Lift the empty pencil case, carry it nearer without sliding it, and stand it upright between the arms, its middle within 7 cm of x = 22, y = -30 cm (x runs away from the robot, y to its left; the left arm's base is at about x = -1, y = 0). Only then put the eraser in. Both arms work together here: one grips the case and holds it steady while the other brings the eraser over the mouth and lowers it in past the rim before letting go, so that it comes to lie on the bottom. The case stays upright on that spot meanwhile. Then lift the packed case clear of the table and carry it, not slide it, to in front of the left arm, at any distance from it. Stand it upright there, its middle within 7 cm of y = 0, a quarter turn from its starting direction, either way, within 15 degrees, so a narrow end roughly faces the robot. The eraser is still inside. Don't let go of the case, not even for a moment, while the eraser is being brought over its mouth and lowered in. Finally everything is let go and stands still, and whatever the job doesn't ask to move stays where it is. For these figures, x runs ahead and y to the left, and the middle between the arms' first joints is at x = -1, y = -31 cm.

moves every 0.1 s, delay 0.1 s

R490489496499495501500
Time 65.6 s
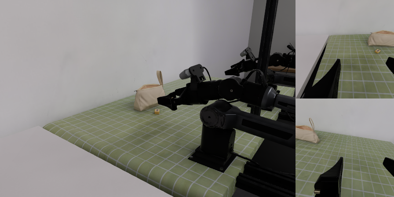C517 R609557553426534558558486581100 L515556433425522563563495577100

R480478492498491503500
R463461489497486505492
R452449488497484508492
R442447489496484509491
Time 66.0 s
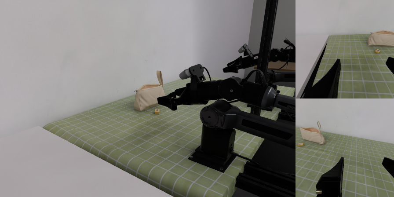C517 R602551550420535549549490587094 L515556433425522563563495577100

R438450491496485509495
R442461493497489507492
R448470495497492506494
R453477497498494505500
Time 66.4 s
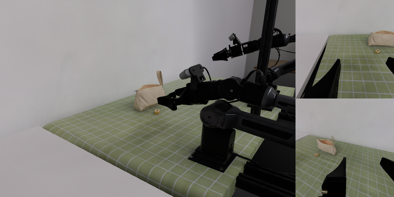C517 R583538547411532534534497594084 L515556433425522563563495577100

R465483498498496504500
R465487497498498504495
R461490496498498503495
R455491496499498503500
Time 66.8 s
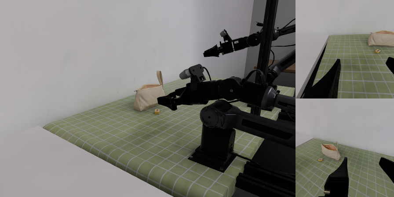C517 R573534547409531529530500595080 L515556433425522563563495577100

R464491497
R465496497501500502495
R462501496501500501495
R457503495
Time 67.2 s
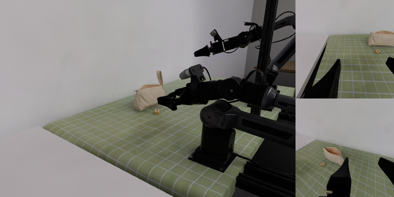C517 R559534545408531525527503596074 L515556433425522563563495577100

R466501496
R468504495502501500495
R466509493503501499495
R461513492503502499500
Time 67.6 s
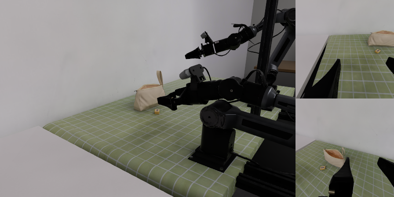C517 R547537543409532525527502596070 L515556433425522563563495577100

R470510494503502500500
R471512493503502500495
R470516491504502499495
R469519490504502498500
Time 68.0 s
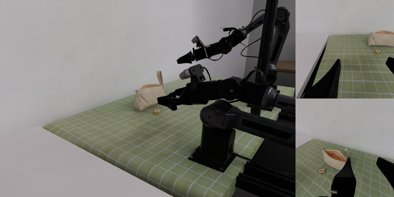C517 R537543540410534527528499596065 L515556433425522563563495577100

R475515492504502499500
R480513493504502499500
R484511494504502499500
R486511495504501499500
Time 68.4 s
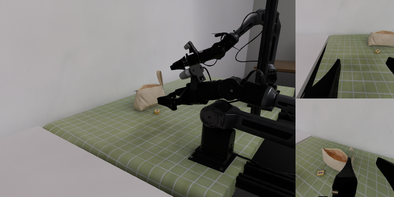C517 R530550537411536529529496595064 L515556433425522563563495577100

R488509496503501500500
R489507497
R491505497502501501500
R493501498
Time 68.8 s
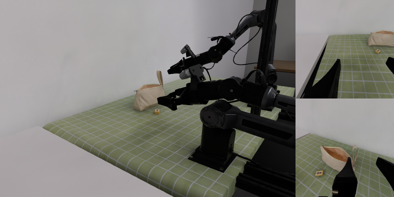C517 R527554536412537530530493595064 L515556433425522563563495577100

R493501498502501501500
R493502498
R493503498502501500500
R494503498
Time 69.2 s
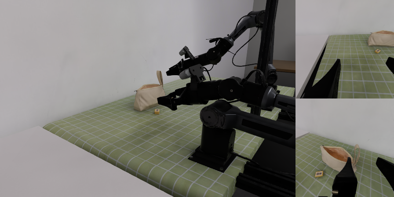C517 R525555535413537531530492595064 L515556433425522563563495577100

R495500499
R496499500
R497497500
R497497500
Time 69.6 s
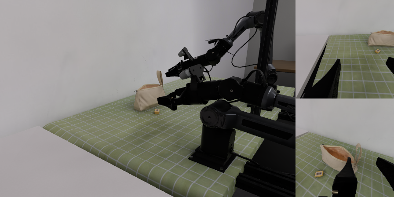C517 R525557534413538531530491595064 L515556433425522563563495577100

R497497500
R497497500
R498498500
hold
hold
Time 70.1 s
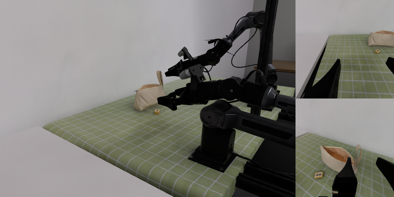C517 R524556534413537532531491595064 L515556433425522563563495577100

hold
hold
R494502502500500500492
R488505504500500500492
R483508506500500500489
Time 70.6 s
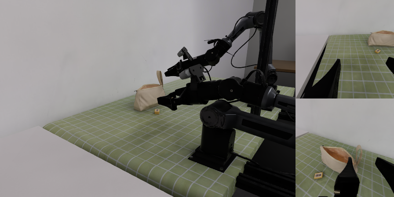C517 R523556534413537532531490595059 L515556433425522563563495577100

R482508508500500500492
R483508508
R488505505
R490505504500499499495
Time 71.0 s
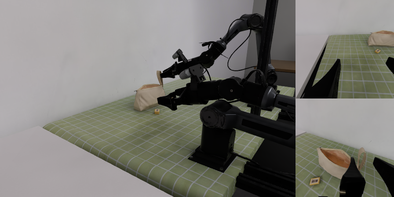C517 R517559536413536533531489594049 L515556433425522563563495577100

R491505503499499499495
R491506503
R492506503
R494505503
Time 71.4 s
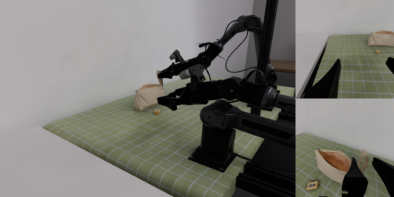C517 R514560537413536533531489594045 L515556433425522563563495577100

R494505503
R494505502
R496504501499499499494
R498503501499499499494
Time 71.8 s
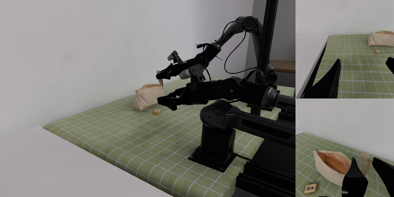C517 R512561538413536533531489594043 L515556433425522563563495577100

R499502501
R500502501
R500502500
R500502500
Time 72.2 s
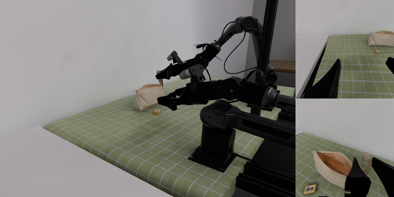C517 R512561538413536533531489594039 L515556433425522563563495577100

R500502500499500499461
R500501500499500499461
R500500500500500500477
R500501500500500500485
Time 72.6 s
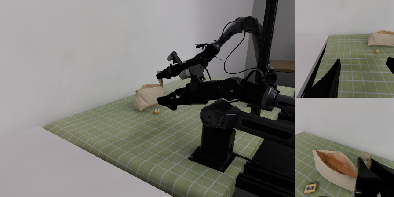C517 R512561538413537532531489595016 L515556433425522563563495577100

R500501500500500500485
R500500500500500500485
hold
R500501500
R500501500
hold
R501490500 L501497504496502499500
R501480500 L501495507492505497500
R505467499500499500490 L501492513488508496493
R508454498501498502490 L500490516486510494493
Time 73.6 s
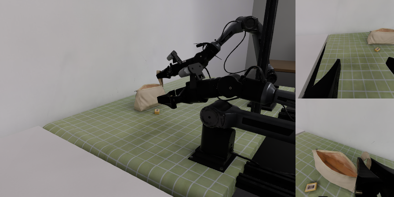C517 R512560538413539531530489595016 L515555434427527563565498576099

R507456499501498504490 L501492515488509495500
R516462494502494505490 L500492518487511495494
R526469490502490506490 L499494522486512494495
R524478491502491505490 L499495518489510495500
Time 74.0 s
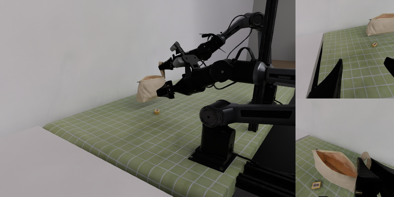C517 R515549536411536528526489596016 L515553439436541565573505568090

R527484487501490504490 L497496521489511496495
R531487484501488504490 L496498524488513495495
R526489487500490503490 L497498521490511495500
R528492485500490502490 L496499523491512496494
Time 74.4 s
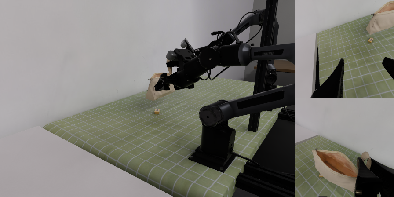C517 R524545532407533517514488598016 L514551446446552566581511557085

R532495483500489501490 L495502526490511494495
R531497484500490501490 L495502524491510495500
R532501484500490500490 L495504525491511495495
R534503483500490499490 L495507527491512495495
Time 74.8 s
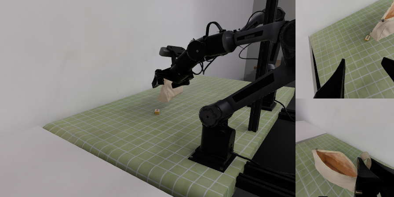C517 R534545527406534506503488599016 L512552453456562565588512547079

R535504483500490499490 L495508528491513495500
R533512484500490498490 L495512533491514495494
R531519485499491498490 L495516537490516494494
R524516489499493499490 L497514531492513495500
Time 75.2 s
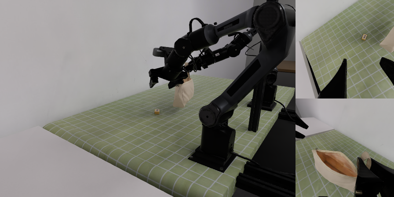C517 R545550522408538496491489599016 L510555462469571563594512533071

R514513493499496502490 L497517530493513495495
R506511496499498504490 L498520532493514495495
R502510498499499504490 L498520531493514495500
R500511500500500503490 L500524532493514495494
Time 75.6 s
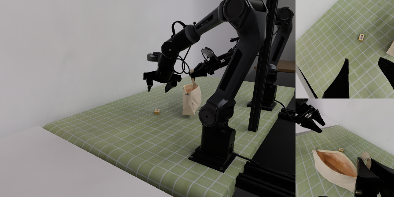C517 R550557519409540491486490598016 L508562472482579559598509518065

R499509501500500503490 L501526531494514494495
R499508501500501503490 L502527530494513494500
R499504501500501503490 L502519522496510496500
R499502501500501503490 L503516518497508497500
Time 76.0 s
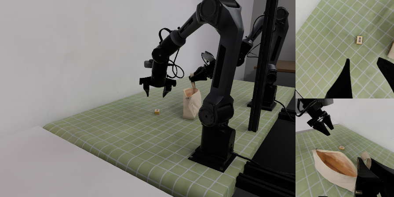C517 R550561519409539491486490598016 L507570481494583555600505503060

R500503500 L504515515497507497500
R501503500 L505515514497507496500
R501504500 L505513512498506497500
R502504501 L505511511499505497500
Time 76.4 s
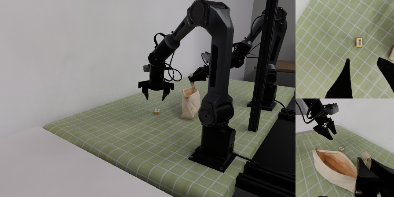C517 R550561519408537491486490599016 L507575485499585552600503497060

R502505501 L504509510499505497500
R502505500 L504508509499504498495
R502505500 L504508508499504498495
R503505500 L505508508499504498500
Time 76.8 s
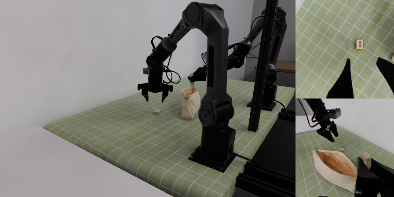C517 R550561519407537491486490598016 L506578487502586551600502493057

R503505500 L505506507499503497500
R503505500 L505504505499502498500
R502504501 L505502504
R502504501 L505501503
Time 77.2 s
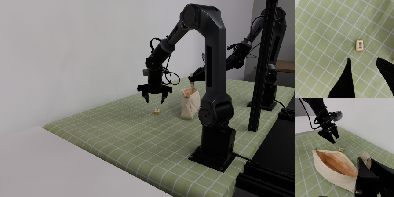C517 R550561519407536491487490599016 L506580489504586550600501491056

R502504500 L504501502
R502504500 L504501502
R502504500 L503501502
R501504500 L503501501
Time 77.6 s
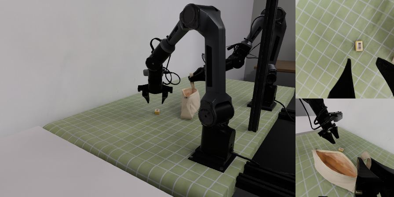C517 R550561519407536491487490599016 L507580489505586550600500490056

R501503500
R501503500
R501503500
R501503500
R501503500
R501503500
R501503501
R501503501
R501503500
R501502499
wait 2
L501507504
L501514508
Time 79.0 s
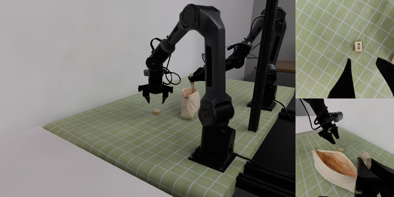C517 R550561519407536491487489599016 L508580489505587550599500490056

L502521512500500499495
L500522514501500501495
L498519514
L497512511
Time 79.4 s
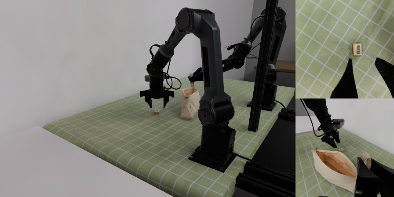C517 R550561519407536491487489599016 L510587492508587549599496490051

L496509509
L496508509
L496507509501500502500
L496506509
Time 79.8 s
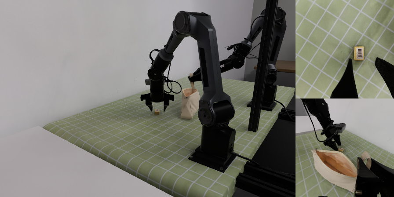C517 R550561519407536491487489599016 L510591494508587549600497491051

L496505508
L496503506
L496503506
L496504507
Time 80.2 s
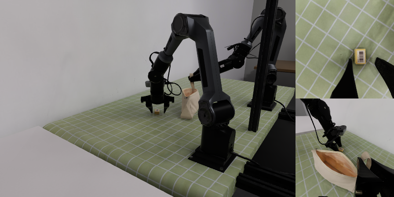C517 R550561519407536491487489599016 L510594495508587549600496491051

L496502506502500502493
L495500505502500502493
L495498504
L495498503
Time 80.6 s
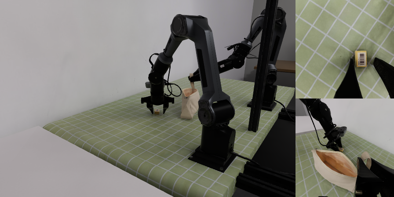C517 R550561519407536491487489599016 L511595496508587549600496492045

L495498503
L495498503
L496499502501501502460
L497499501500501501460
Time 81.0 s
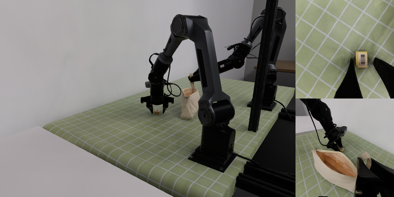C517 R550561519407536491487489599016 L510595497507586550600497491045

L498500500500500501471
L499500500500500500480
L500500499500500500481
L500500499500500500481
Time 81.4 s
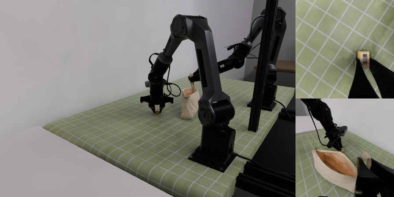C517 R550561519407536491487489599016 L510594497506586550600498491021

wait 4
L501488500
L502475501500499498490
L506464503499493494490
L510458506499489489490
L513464505498484486490
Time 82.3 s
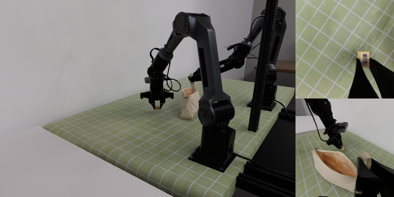C517 R550561519407536491487489599016 L510588498507586550600495495021

L516470505497483485490
L517475504495483485490
L516477504495483485490
L515477503495482485490
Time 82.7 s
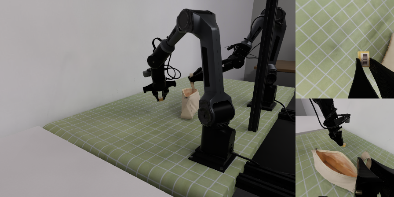C517 R550561519407536491487489599016 L514579500511587548597479515021

L515478502494482486490
L514478501493481487490
L514478500493481488490
L513478498492481488490
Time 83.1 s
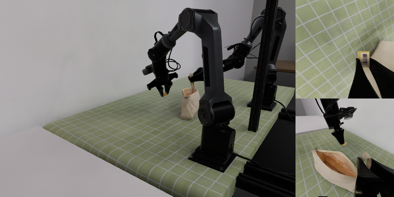C517 R550561519407536491487489599016 L517574500515588545586466537021

L513478498492481489490
L513479497492481490490
L513480496492481490490
L514480496492480491490
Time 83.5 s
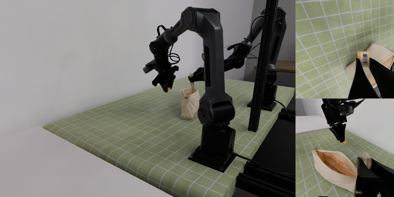C517 R550561519407536491487489599016 L521568500517590540571461559021

L514481496491480491490
L515482496491480492490
L516483496491480492490
L518485495492480492490
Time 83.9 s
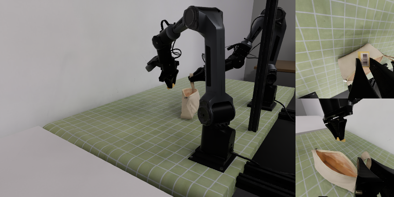C517 R550561519407536491487489599016 L525564499518592535551461577021

L519485495492479492490
L521487496492479492490
L523489496492479492490
L525491496493481492490
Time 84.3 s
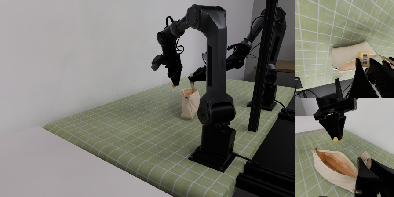C517 R550561519407536491487489599016 L531561498519593530527466590021

L525494496494484493490
L523496496494486494490
L516498496496491495490
L514499496497493496490
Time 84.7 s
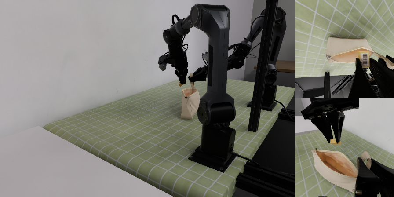C517 R550561519407536491487489599016 L538559497520594527508471595021

L513499496498495496490
L514499496498495496490
L514498497498495496490
L513498497498495497490
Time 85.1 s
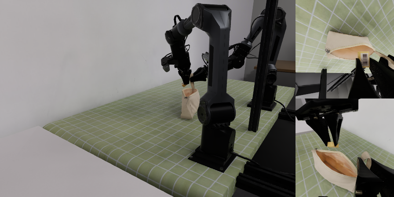C517 R550561519407536491487489599016 L541560496522594526501473596021

L512498497498495497490
L512499497498495497490
L509498498499497498490
L506498498
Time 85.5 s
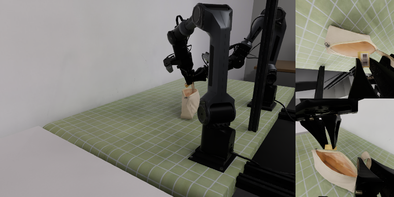C517 R550561519407536491487489599016 L544560496523594524495476597021

L504497499
L503497499
L503498499
L503498499
L503498499
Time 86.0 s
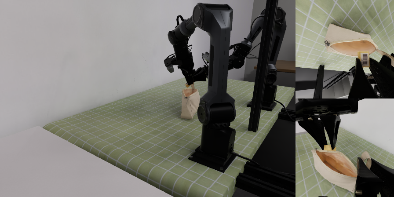C517 R550561519407536491487489599016 L544560496524594524494476597021

L502499500
hold
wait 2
L500507502
L501514504
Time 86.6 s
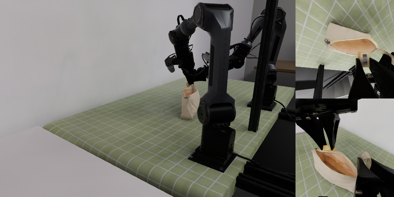C517 R550561519407536491487489599016 L545560495524594525494476597021

L502524507
L502532510
L501526508
L501525507
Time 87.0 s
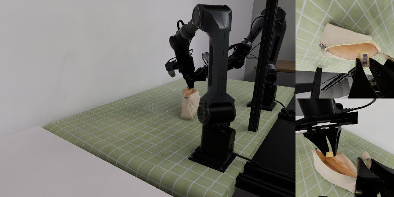C517 R550561519407536491487489599016 L546566497524594526492475597021

L501523506
L501523506
L501519504
L501516504
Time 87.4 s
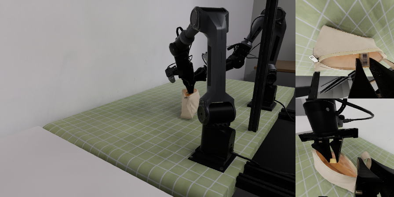C517 R550561519407536491487489599016 L546572499523594526492475597021

L500515503
L500515503
L500514502
L501513502
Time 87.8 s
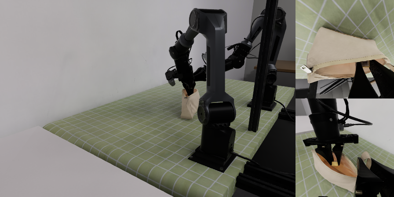C517 R550561519407536491487489599016 L546575501523594526492475597021

L501513502
L501513502
L501510501
L500508500
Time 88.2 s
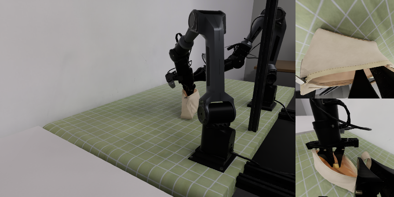C517 R550561519407536491487489599016 L546578501523594526492475597021

L500506499
L500506499
L500506499
L500505499
L500504499
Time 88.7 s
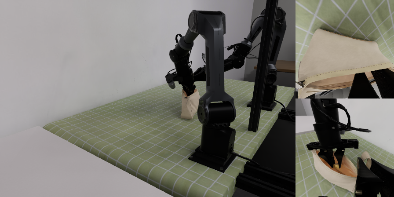C517 R550561519407536491487489599016 L547578501523594526493475597021

L500503499
L499502500
hold
hold
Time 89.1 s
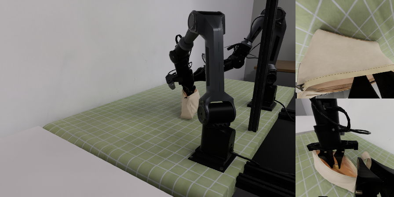C517 R550561519407536491487489599016 L547579501524594525494476597020

hold
hold
L499500500500499501514
L499500500500499501511
L499500500500499501508
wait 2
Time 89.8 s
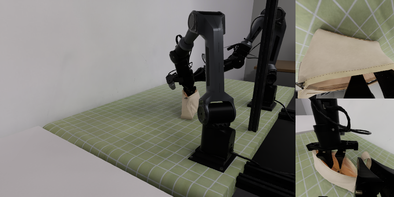C517 R550562519407536491486489598016 L547579501524594525494476597028

hold
hold
hold
L498488498
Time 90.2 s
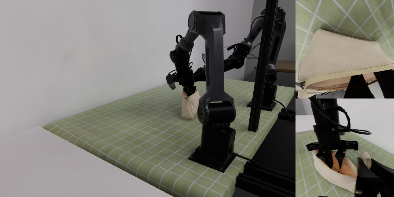C517 R550562519407536491486489598016 L547579501524594525494476597028

L496477494
L494465490500502501500
L494456487501505501500
L497463489501506501500
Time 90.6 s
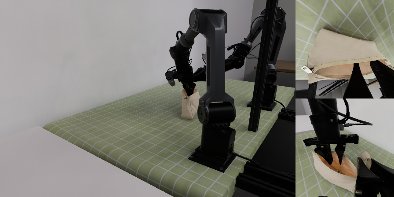C517 R550562519407536491487489598016 L545574500521594526492475597029

L498474490502512504500
L498483491504518507500
L498487491505523509500
L498489491506526510500
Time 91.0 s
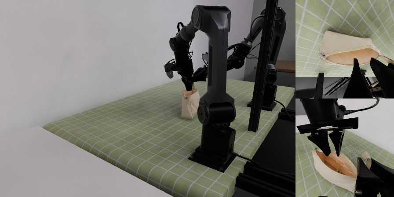C517 R550562519407536491487489598016 L543567498519595526503473596029

L499492491505526510500
L500494491505526511500
R500500500500500500515 L500496491504526511500
R500500500500500500515 L500497492504527511500
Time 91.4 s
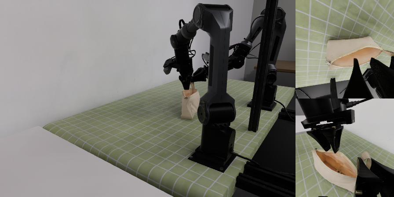C517 R550562519407536491487489599017 L542565496515595528528469591029

R500499500501500500532 L501497493504527511500
R492485499502498506521 L501497493504527511500
R501474500502498508514 L501497493504527511500
R513470500501498508505 L501497494504527511500
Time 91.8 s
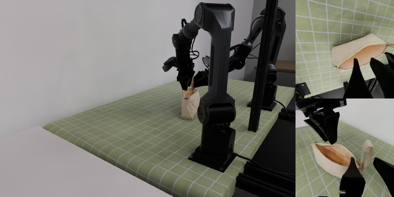C517 R553566520410543492487492599051 L541565495511595529553470579029

R514475501501498506500 L502496496503520508500
R519486502501499502505 L502496496502518506500
R519489503501500501505 L502496496502516506500
R520489503 L502497496502516506500
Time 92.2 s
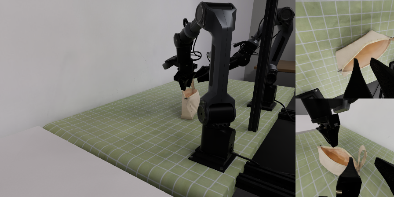C517 R558560520408539491486491599057 L540565494509595530569473567029

R517490503 L502497496502514505500
R511493503 L503497497501511503500
R509494502 L503497496501514505500
R508494502 L502497496501516506500
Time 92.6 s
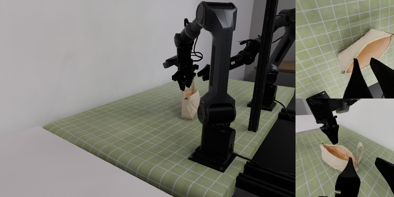C517 R563558520408539491486491599059 L539566494507595531577475559029

R508494502 L502497496502518507500
R505494502 L502497496502521508500
R502495502 L501496495502524510500
R500495501 L501496495502526511500
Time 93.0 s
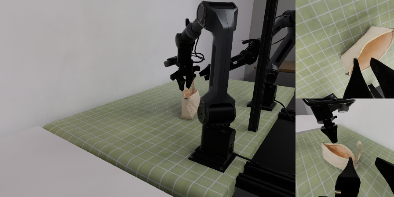C517 R565558520408539491486491599059 L539566493505595532587480545029

R500495501 L500497495502526512500
R500495501 L500497496502526511500
R500495501 L500497496501526511500
R500497501 L501496496501524510500
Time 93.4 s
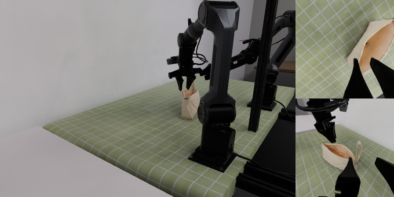C517 R565558521408538491486491599059 L538566492502594533597490522029

R500498501 L501496496501522509500
L502496497501517507500
L502497497500513505500
L503497498500509503500
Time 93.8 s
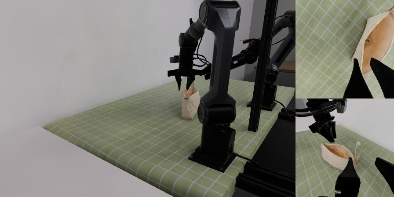C517 R565557521408538491486490599059 L537566492501594534600497505029

L503497498500506502500
L504496498500505501500
L504496498500504501500
L504496497499504501500
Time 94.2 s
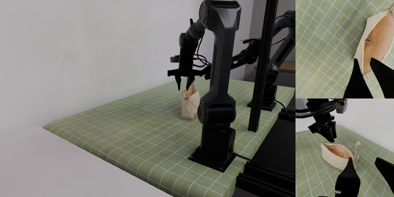C517 R566557521408538491486490599059 L537566492500594534600500501029

L503497497499503500500
L502499497
L501499498
hold
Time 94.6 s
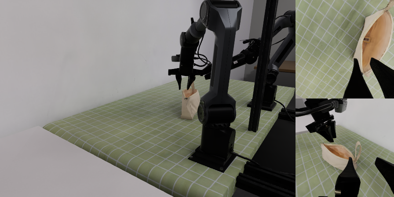C517 R565557521408538491486490599059 L538565491500594534600500497029

hold
hold
hold
hold
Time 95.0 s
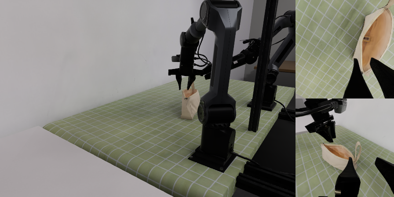C517 R565557521408538491486490599059 L538565491501594533600500497029

L500505504
L500512506
L500518509
L501523510
L502524508
L502519505
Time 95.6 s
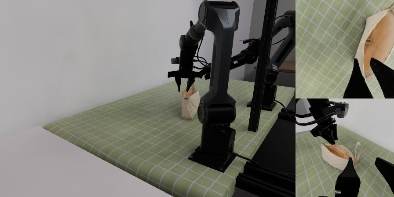C517 R565557521408538491486490599059 L538569493500594534600501497029

L501517504500501500500
L501515504
L502516504
L502516504
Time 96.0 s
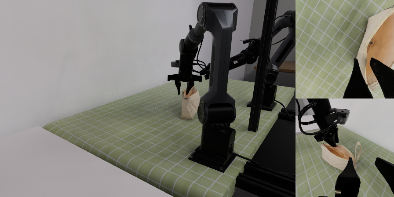C517 R565557521408538491486490599059 L538572495500594535600501497029

L502514503
L502513502
L502513502
L502511501
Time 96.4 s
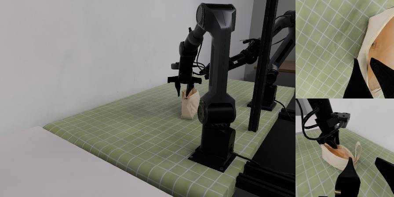C517 R565557521408538491486490599059 L538575496500594535600501496029

L502510500
L502508500
L501507500
L501507500
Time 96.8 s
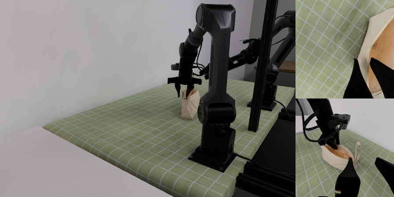C517 R565557521408538491486490599059 L538575496500594535600501496029

L501507500499500499471
L501506500499500499471
L501504499499500500485
L500503499499500500494
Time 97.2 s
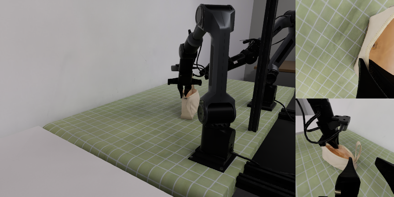C517 R565557521408538491486490599059 L538576496501594534600500496008

L500502499500500500494
L500502499500500500494
L500502499
L500502500
L500502500
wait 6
L500490500
L500479500
L491465495499496500494
L481451492500492500494
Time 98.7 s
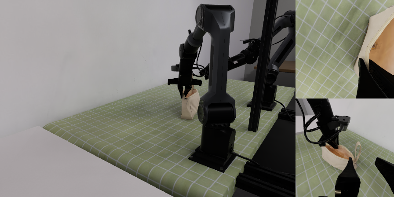C517 R565557521408538491486490599059 L538576496501594533600500496008

L469456488502486501494
L459467484503483502494
L458478482502482502494
L459483478502482502494
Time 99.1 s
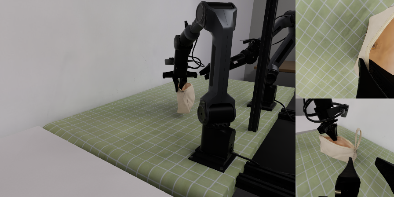C517 R565557521408538491486490599059 L530568492498595532600499510008

L460485474502482502494
L463485474502482502494
L463485473502482502494
L463485471502481502494
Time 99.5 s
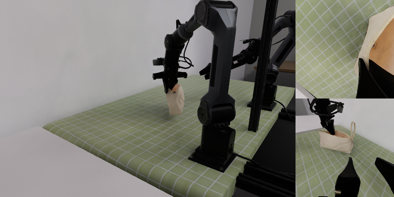C517 R565557521408538491486490599059 L519568486492595530596500526008

L466486472502483502494
L468486470502482502494
L469487467502481502494
L471487469502482503494
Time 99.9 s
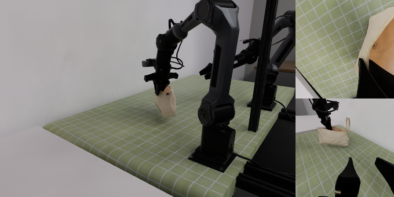C517 R565557521408538491486490599059 L508567476486595528588500547008

L472487467502482503494
L472487465502481503494
L475486468502483503494
L476487466502482504494
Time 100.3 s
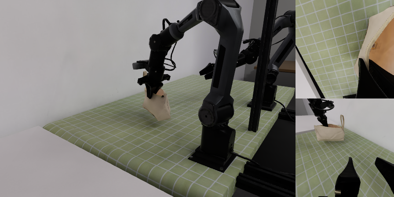C517 R565557521408538491486490599059 L499567465481595524577500563008

L477487463502481504494
L479488466502483504494
L480489465502482504494
L481491463501482504494
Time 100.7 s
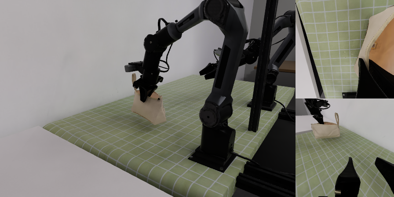C517 R565557521408538491486490599059 L493567455476595520564500577008

L484491466501483504494
L488499475501488504494
L491505485502492504494
L492507490502495504494
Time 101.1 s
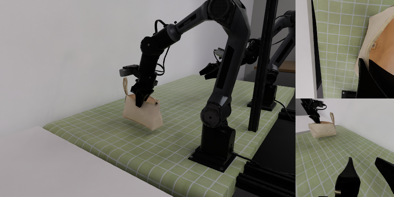C517 R565557521408538491486490599059 L490570445473595515551501586008

L493504493501496504494
L493503495501497503494
L494503497501498503494
L494502498501498503494
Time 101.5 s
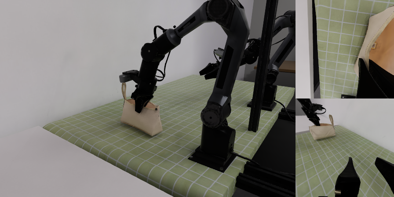C517 R565557521408538491486490599059 L489574443472595515548500588008

L495501498
L495500498
L495501498
L496502497
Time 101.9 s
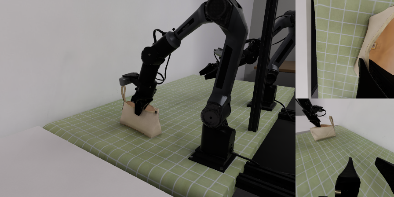C517 R565557521408538491486490599059 L489576444470594516548500588008

L497501497
L498500497
L498500497
L497499496
L497499496
L498500496
L498500497
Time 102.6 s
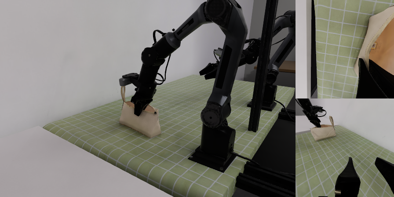C517 R565557521408538491486490599059 L488577444469594517547500588008

L498499497
L498499497
L498500497
L499500498
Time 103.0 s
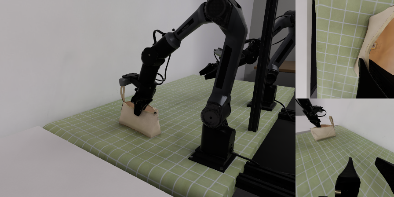C517 R565557521408538491486490599059 L488577444469594516546500589008

L499500498
L499500498
L499500498
L499500498
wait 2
L499500499499501500526
L500500499499501500526
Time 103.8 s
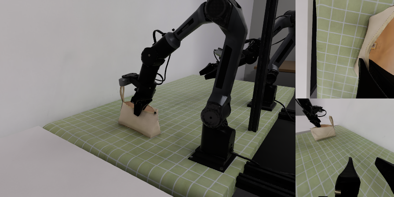C517 R565557521408538491486490599059 L488577443469594516546500589011

L500499500499501500518
L500495502
L500495503
L500495503
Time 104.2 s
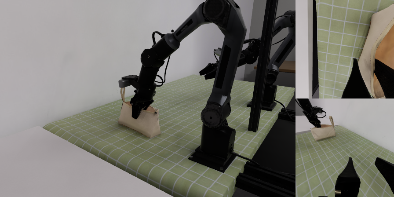C517 R565557521408538491486490599059 L488578442469594514547502588032

L500496503
L503484500
L507473499
L516461501501500500512
L523455503501500499512
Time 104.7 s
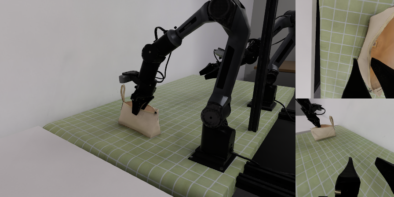C517 R565557521408538491486490599059 L489572442468594514546502589035

L528460508501500499526
L529467512501499499520
L523478510500499499517
L516485507500499499508
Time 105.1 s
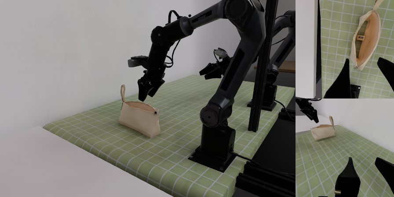C517 R565557521408538491486490599059 L497560444469594515547501588064

L508492503
L504496501
L501497501
L500498501
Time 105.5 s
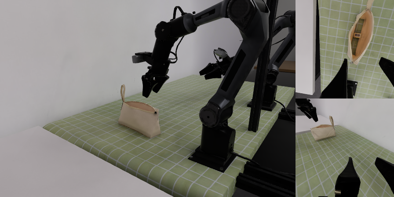C517 R565557521408538491486490599059 L500557445470594515547501588070

L500498501
hold
hold
hold
hold
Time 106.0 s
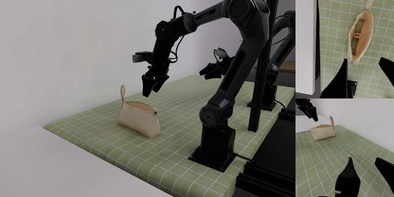C517 R565557521408538491486490599059 L500557445470594515547501588070

hold
hold
hold
hold
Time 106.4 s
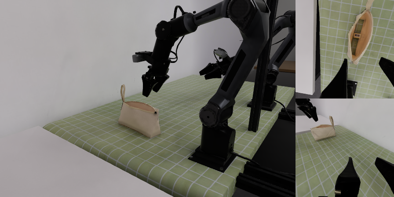C517 R565557521408538491486490599059 L500557445470594515547501588070

hold
hold
hold
hold
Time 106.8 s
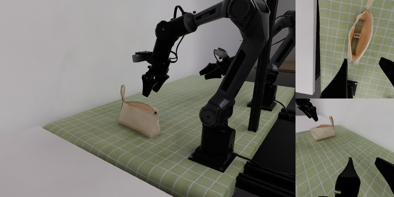C517 R565557521408538491486490599059 L500557445470594515547501588070

hold
hold
hold
hold
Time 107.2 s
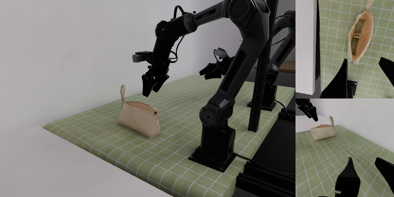C517 R565557521408538491486490599059 L500557445470594515547501588070

done
